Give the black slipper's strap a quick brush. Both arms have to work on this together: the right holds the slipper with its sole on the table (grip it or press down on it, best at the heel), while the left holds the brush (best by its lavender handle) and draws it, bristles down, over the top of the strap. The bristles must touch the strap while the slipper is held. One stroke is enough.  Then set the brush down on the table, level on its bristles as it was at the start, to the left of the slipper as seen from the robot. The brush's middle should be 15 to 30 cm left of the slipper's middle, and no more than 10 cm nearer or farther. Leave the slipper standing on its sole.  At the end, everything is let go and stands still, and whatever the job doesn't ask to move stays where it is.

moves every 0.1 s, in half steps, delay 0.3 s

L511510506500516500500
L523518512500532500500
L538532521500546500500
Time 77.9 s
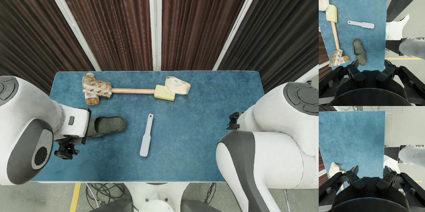C568 R558652280500600498498498400085e557564163 L434648282498600501496501400085e433565163

L549548526497552499500
L558564533496552500500
L565574537496552500500
L548562529496538500500
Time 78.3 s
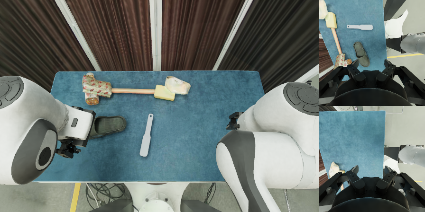C568 R558652280500600498498498400085e557564163 L437648284498600503482502402085e432564164

L550562528496538500495
L553562531496542500495
L542548525497534499500
L550554528496536500500
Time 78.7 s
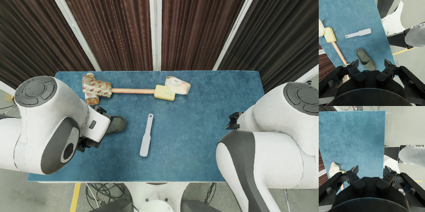C568 R558652280500600498498498400085e557564163 L446657289499600502457501410084e429561173

L557556534496542500500
L548546529497534499500
L555552535496536500494
L559556539496542500494
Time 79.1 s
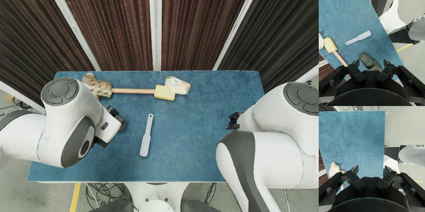C568 R558652280500600498498498400085e557564163 L453663292499600503441502419080e430559181

L550546533496534500495
L556552537496536500500
L561558539496540500500
L551548532496534500500
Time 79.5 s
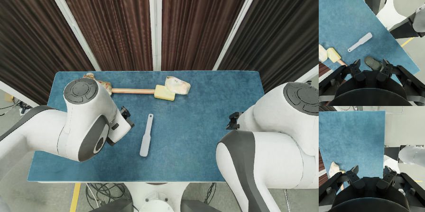C568 R558652280500600498498498400085e557564163 L459669296499600503429501430074e431557189

L557554536496536500493
L563558538496542500493
L552548534497534499494
L557556534496536500500
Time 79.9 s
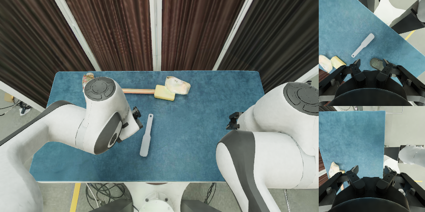C568 R558652280500600498498498400085e557564163 L467676300499600502416501446073e434557200

L563562538496542500500
L551550530497534499500
L551556530496536500494
L548560529496540500494
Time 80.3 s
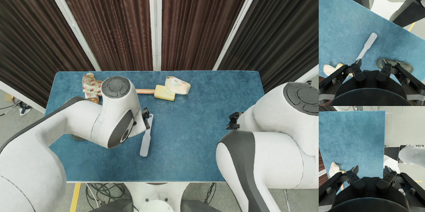C568 R558652280500600498498498400085e557564163 L475682304500600502407500463067e437557210

L537550525497532499494
L534552522497534499500
L530552519497536499500
L526548515498534501500
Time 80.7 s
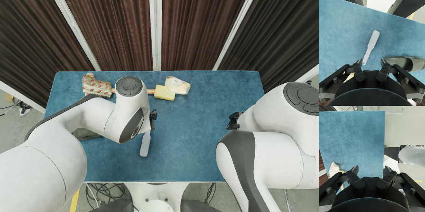C568 R558652280500600498498498400085e557564163 L480688307500600501402500478061e441559217

L521546513498534501495
L517542510498532501495
L513538510498530501495
L510534509498528501500
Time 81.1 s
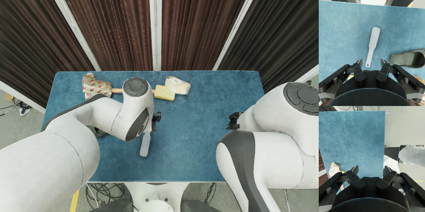C568 R558652280500600498498498400085e557564163 L484694310500600501400500497059e444561224

L508532508498522501500
L506532508500520500500
L503532507500516500500
L503528507500512500500
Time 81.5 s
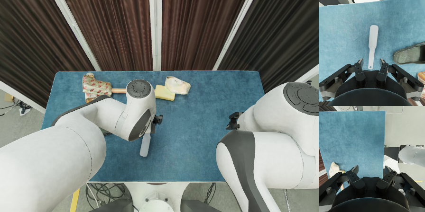C568 R558652280500600498498498400085e557564163 L485697310500600500400500509054e445562227

L501522506498508501500
L501516506499506503500
L501514506
L501512506
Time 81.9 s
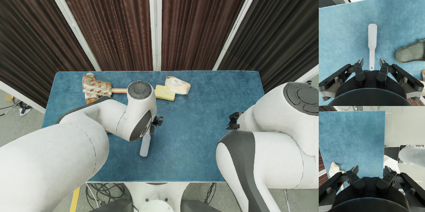C568 R558652280500600498498498400085e557564163 L486700310500600500401500515054e446563229

L501512506
L501512506
L500512504
L500514504
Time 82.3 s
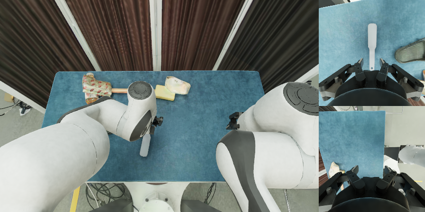C568 R558652280500600498498498400085e557564163 L486700310500600500401500515054e446563229

L500514504
L500514504
L500514504
L500514504
L502512504
L502508505
L500504504
L498500505
L497500503
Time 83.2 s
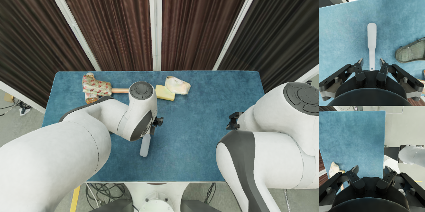C568 R558652280500600498498498400085e557564163 L486702310499600499401499517054e447564230

hold
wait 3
L498522501
L498546501
L499564498499502498500
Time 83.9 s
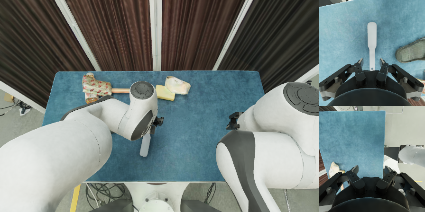C568 R558652280500600498498498400085e557564163 L486702311499600499401499517054e447564231

L500576496
L500566496
L498552496
R477510508499498503500 L500530500500500500492
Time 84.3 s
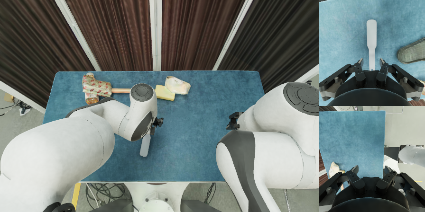C568 R558652280500600498498498400085e557564163 L486707311500600500402500518054e448566234

R452520515501496506500 L501512502502500499492
R427532523500494509493 L500500504503500501460
R410544529500494509493 L499496503503500501460
R406552529497496508495 L499496503502500499460
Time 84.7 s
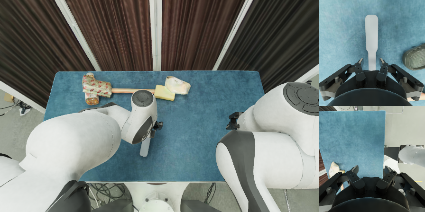C568 R557652280499600499499499400085e557564164 L486716310500600499402500518047e450570240

R404556530495498509491 L498480501500498500471
R406556529495498509491 L498464501500496500477
R406554531495498509492 L496450500500496500477
R428540525497500508500 L496450495500496500477
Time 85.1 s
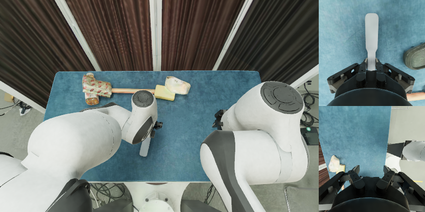C568 R544656284496600500503500400077e558562168 L486716311500600500402500519023e450570240

R425538529497500508491 L482434495497492499490
R420536531495500509490 L469424494497486499490
R410540533495498509492 L458414494497482497490
R423536530495500509500 L465426491497482497490
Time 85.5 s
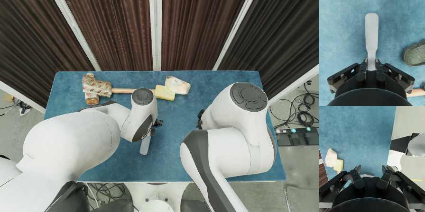C568 R533662287494600500505500400068e558559176 L486713312500600501402500518023e449568238

R422540530495500509491 L452434491496482495490
R418542532495500509490 L441446491496480495490
R408544534495498509492 L426450491495480493490
R423536528496500506500 L436460489495484493490
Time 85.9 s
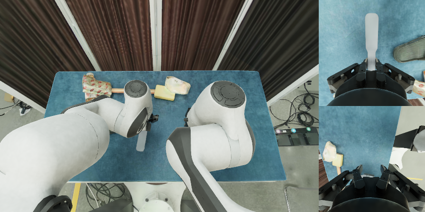C568 R523666291491600500507500400059e557558184 L480703315500600501401500512023e445565234

R419540529494500507491 L430466490495484493490
R415540531495500509491 L427470489495482493490
R405544533496500511492 L419472490497480493490
R423538528495500509500 L437476486497484493490
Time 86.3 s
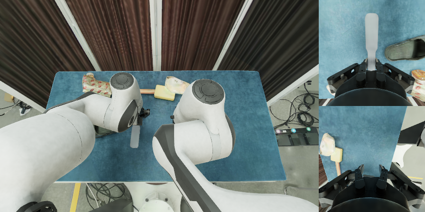C568 R513671294489599499510500400049e555557193 L470699319501600500400501503023e442564231

R420542527495500509491 L435476487497484493490
R414542529495500509491 L433474488497484493490
R405546533495500509492 L423474490497482493490
R420538527495500509500 L441474489497486493490
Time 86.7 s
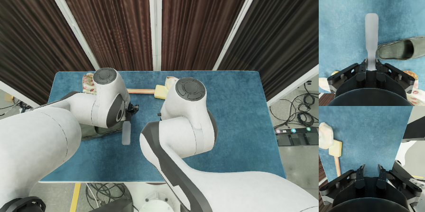C568 R502675298486599499512500401040e552557202 L459698321502600500400502495023e439563231

R418542528495500509490 L439474492496486491490
R414544529495500509490 L438472494496484491490
R406546531495500509492 L430470500496482491490
R419538525495500509500 L445472500498484490490
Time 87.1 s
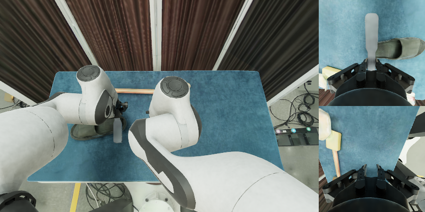C568 R492680301483599498514501401031e549558212 L447697323503600500401503488023e436563231

R418542528495500509491 L443472504498484490490
R414544529495500509491 L442474506498484490490
R407546532495500509492 L432474510498482490490
R422540526497500508500 L449478507498486490490
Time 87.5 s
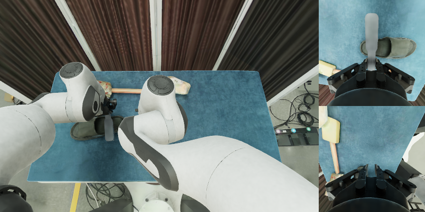C568 R482684304481598497515500401022e546560219 L437696325505600499402504481023e434563231

R418542528497498508491 L449484509498484490490
R417546530496498506491 L452488510498484490490
R410548533496498506492 L447492513498482490490
R425542529496500506500 L461494511498486490490
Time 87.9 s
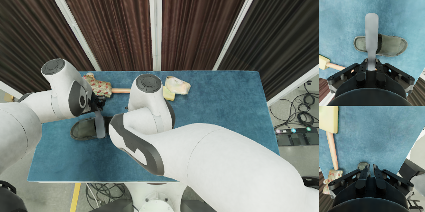C568 R472688307478597496517500401013e542564228 L426693327506600500404506474023e432563231

R425552529498498505500 L461498511498484490490
R428560530498498505500 L464502512498482490490
R430562529498496505490 L464502512497482488490
R444550522 L476500511498486490490
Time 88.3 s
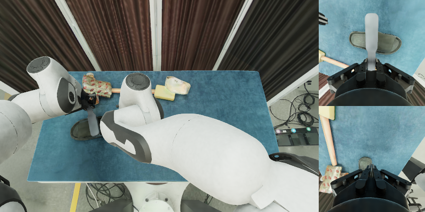C568 R461693310474596495519500402004e538569236 L417693328508600501406507467023e430563232

R454550520500498504497 L482502508498486490490
R464548518500498504500 L490502507498486490490
R468546516 L493502505498486490490
R471544513500496504500 L493500505498486490490
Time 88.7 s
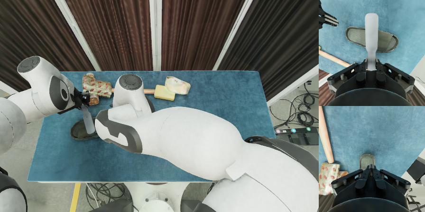C568 R453699313472596493520499402001e534574243 L411694330509600502409509460023e428565234

R474536511500494504499 L497498503499486492490
R478534510500494504499 L503496503499490492490
R482530508500494504499 L507494501499492492490
R484530509500494504499 L510492502499492492490
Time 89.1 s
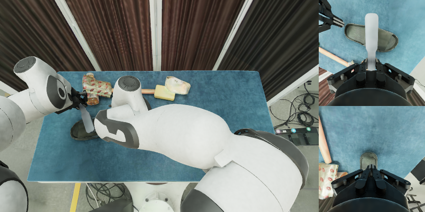C568 R449705315470595493520499402001e532579247 L408695331511599502411510455023e427566236

R484530509500494504499 L511492500499492494490
R484530509501494506499 L511492500499494494490
R486526508501494506499 L511492500499494494490
R488522508500496504499 L511492500499494494490
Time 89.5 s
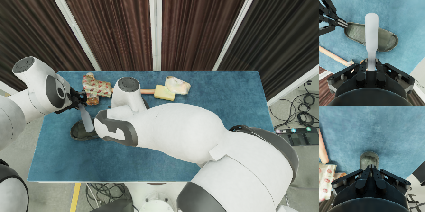C568 R448708315469595492522499402001e531581249 L407695331511599502412511454023e427566237

R490516507 L511492500499494494490
R492512506 L511492500499494494490
R491510504 L508492499498494495490
R493510503 L506494499
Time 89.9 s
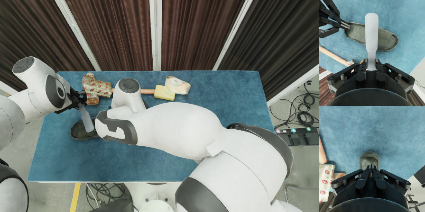C568 R447710315469595492523499403001e530582251 L408695331511599502412511454023e427566237

R493510503 L506494499
R493510503 L506496499
R493510503 L506498499
R493510503 L506498499
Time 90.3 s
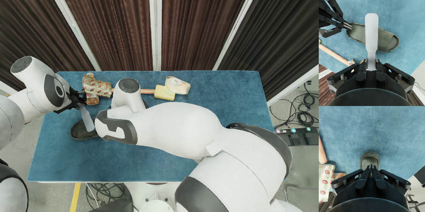C568 R447710315469595492523499403001e530582251 L408695331513599502413513452023e427566237

R493510503 L506498499
R495508504 L506498499
R497506503 L506498499
L506498499
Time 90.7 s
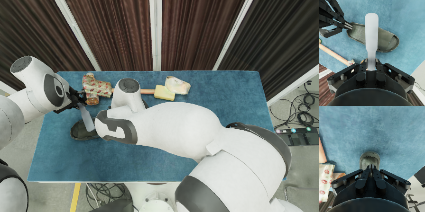C568 R447710315468594492524500403001e530583251 L408695331513599502413513452023e427566237

hold
hold
hold
hold
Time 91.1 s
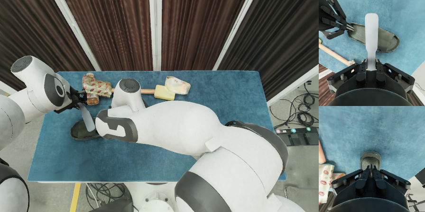C568 R446711316467594491524499403001e530584252 L409695331514599501413513451023e427566237

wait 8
R498512501 L496502500
R493526503 L492506501503500501490
R493536503 L492514501
R493544503 L492520501
R495548502 L492530501
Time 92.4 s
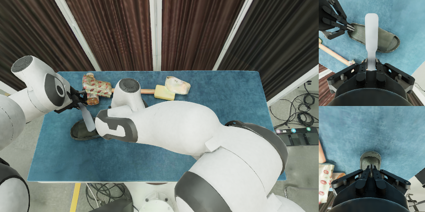C568 R446711316467594491524500403001e530584253 L409695331514599501414513451023e427566237

R495546502 L492538501
R495544502 L492544501
R495542502 L492546501
R495538502 L492540501
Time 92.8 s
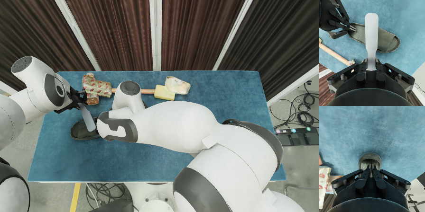C568 R446716316467594491524499403001e530586254 L409696331514599501414513450023e427566237

R495538502 L492534501
R495538502 L483528501504504500490
R495538502 L473526499504504500490
R495538502 L453534497503504501490
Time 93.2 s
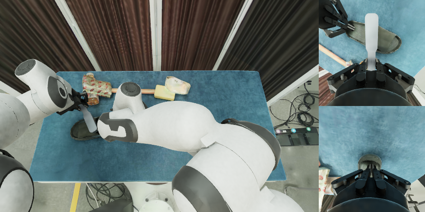C568 R446717316467594492524499403001e530587255 L408700331514599501415512449023e427567239

R495538502 L433540492503506503490
R495538502 L422544491503506503490
R495538502 L421544494503506503490
R495538502 L433540497503506503490
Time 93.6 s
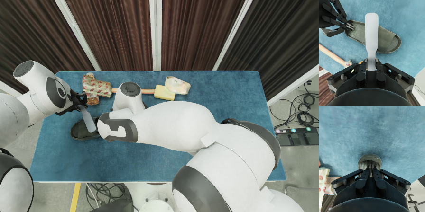C568 R446717316467594492524500403001e530587255 L405701330515599502415513449023e426568240

R495538502 L446534502503504503490
R495538502 L457530506503504503490
R495538502 L462526508503506503490
R495538502 L464524507503506503490
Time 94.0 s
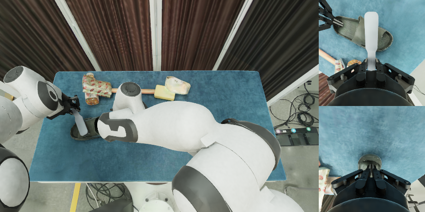C568 R446717316467594492524500403001e530587255 L396704328514599501415513449023e423569242

R495538502 L468524506503506503490
R495538502 L469524505
R495538502 L469522505
R495538502 L468524506
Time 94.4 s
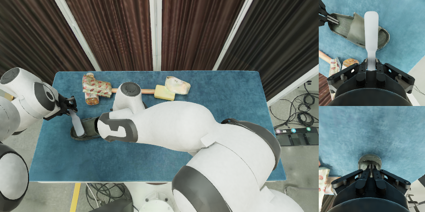C568 R446717316467594492524500403001e530587255 L392706328514599501415513449023e422570243

R495538502 L469522505
R495538502 L475522507
R495538502 L481520506
R495538502 L484518507
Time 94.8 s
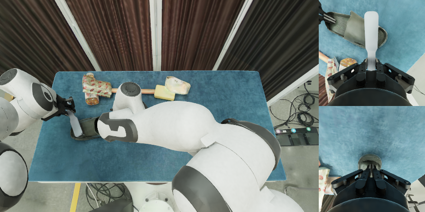C568 R446717316467594492524500403001e530587255 L390706327514599501415513449023e421571244

R495538502 L486518508
R495538502 L486518508
R495538502 L486518508
R495538502 L486518508
R495538502 L486518508
R495538502 L485516506
R495538502 L487516506
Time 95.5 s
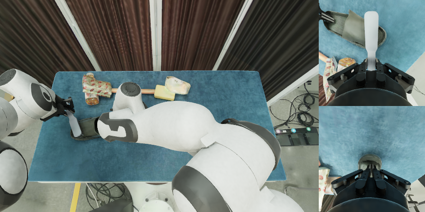C568 R446717316467594492524500403001e530587255 L389707327514599501415513450023e421571244

R495538502 L493512503
R495538502 L499506503
R495538502 L501504502
R495538502
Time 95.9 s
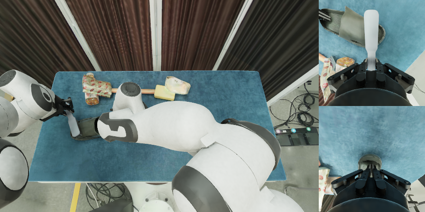C568 R446717316467594492524500403001e530587255 L387708328513599502414513451023e420572245

R495538502
R495538502
R495538502
R495538502
R495538502 L481488491502502504490
R495538502 L461474482502506505490
R495538502 L441474461505510511490
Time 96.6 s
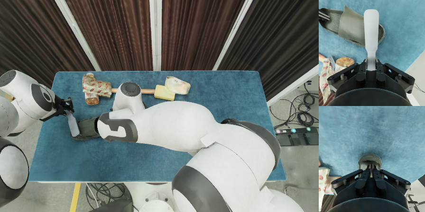C568 R446717316467594492524500403001e530587255 L387709328513599502414513451023e420572245

R495538502 L431478439504512514490
R495538502 L437480427503514516490
R495518502 L445488415503516516490
R496498502 L450494413505516517490
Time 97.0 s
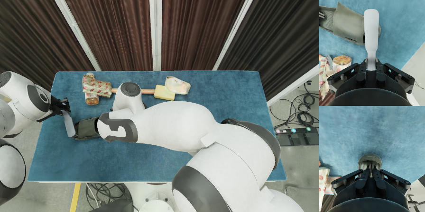C568 R446717316467594492524500403001e530587255 L379708327510599506412511455023e418572245

R496492502 L466492423504514514490
R498466501 L480508435504514514490
R502438499 L490520448505516515490e483490477
R508414494498500501514 L503524462503512512490e479494483
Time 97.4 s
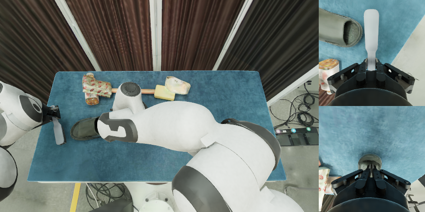C568 R446716316467594492524500403001e530586254 L369711319502600509408505461023e416571243

R518396487497500499514 L509526472501508506490
R533392481496500500531 L511516480
R547398473495502498519 L510508487
R562410462495504498533 L510504487498500501528e485496487
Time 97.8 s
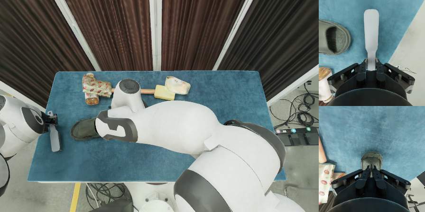C568 R446710317467594493525501403008e531584252 L366715314497599511406501467023e413571242

R570418456496504500521 L510504487498500501528e483496486
R572428451494504501535 L510480487498498501528
R574436450494502501524 L509456485497498499518
R565448454496500500535 L509422485496498502512
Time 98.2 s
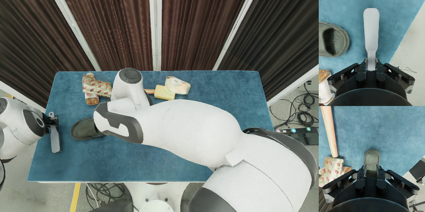C568 R451695318467594493525502403044e536575245 L366716314496599512405501468033e411572241

R551458458496500502526 L513394485496498502506
R538470461496502502515 L514390483496498500505
R524480465 L514388478496498500514
R515486469495502502500 L513400475494498501514
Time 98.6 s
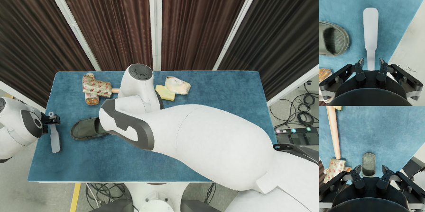C568 R460687315468595493525502403081e540569238 L366712315496599513405501468057e411570238

R508490474495500502500 L513416470494496501513
R507490477495500502500 L510430469494496501500
R506490478495500502500 L510452467494496501500
R506490480495502504500 L509460465492496501514
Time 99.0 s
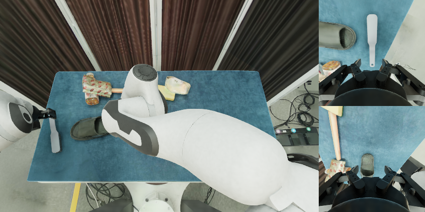C568 R462685313468595494524502403085e541567235 L366700316497599514405501469070e415566232

R506490480495502504500 L509464465492496501514
R506490480495502504500 L508462468492496501512
R506490480495502504500 L509460470494496501500
R506490480 L509458470494496501500
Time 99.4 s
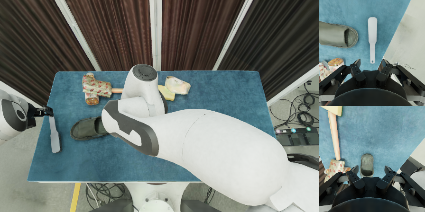C568 R462686313468595493525501403085e541567235 L367694316497599514405502469078e417563228

R507490482 L507458471494496501500
R506490484 L507458471494496501500
R504492485 L507464471494496501500
R503492488 L507472471492496501500
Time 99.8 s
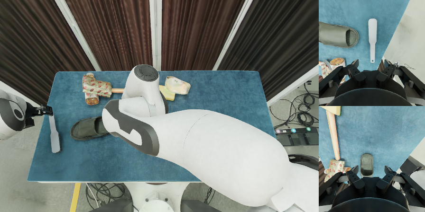C568 R462685312467594493524501403085e542567234 L367691316497599514405502469084e418563226

R503494492 L507476471492496501500
R502496495 L506480473493496503500
R500498496 L506480473495496502500
R500500496 L506480473495496502500
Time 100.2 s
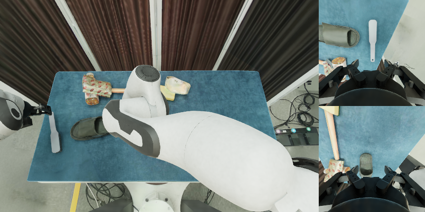C568 R463684311467594492524500403085e542566233 L367689316497599514405502469084e418562225

L506480473494496501500
L506480473494496501500
L506480473494496501500
L506480473494496501500
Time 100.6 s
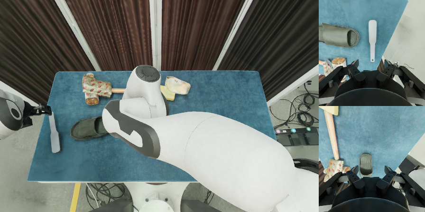C568 R463684310467594492524500403085e542566233 L367689316497599514405501469084e419562224

L506480473494496501500
L506482478495496502500
L508486483
L510494489
L511502491
L511506491
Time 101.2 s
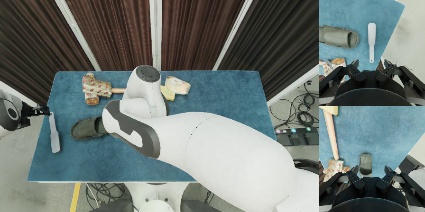C568 R463684310467594492524500403085e542566233 L366686314496599511406500467084e419561223

L510506493
L508504494
L505502498
L505500498
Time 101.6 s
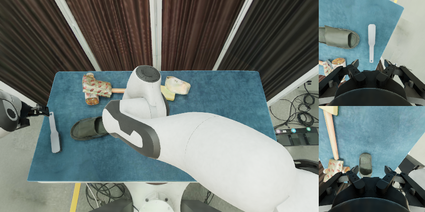C568 R463684310467594492524500403085e542566232 L367686313496599511406500467084e420561222

L505500498
L505500498
L505500498
L505500498
L504500498
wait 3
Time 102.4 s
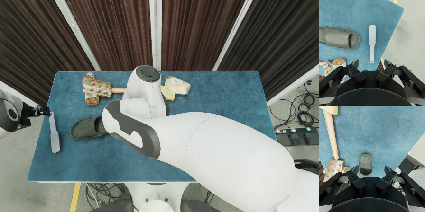C568 R463684310467594492524500403085e542566232 L367687313496599510406500467084e420561222

hold
hold
hold
hold
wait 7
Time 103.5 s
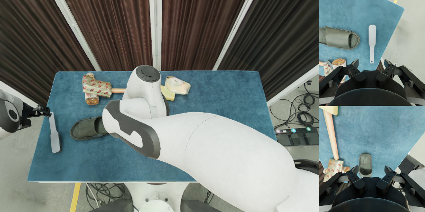C568 R463684310467594492524500403085e542566232 L368687313496599511406500467084e420561221

done
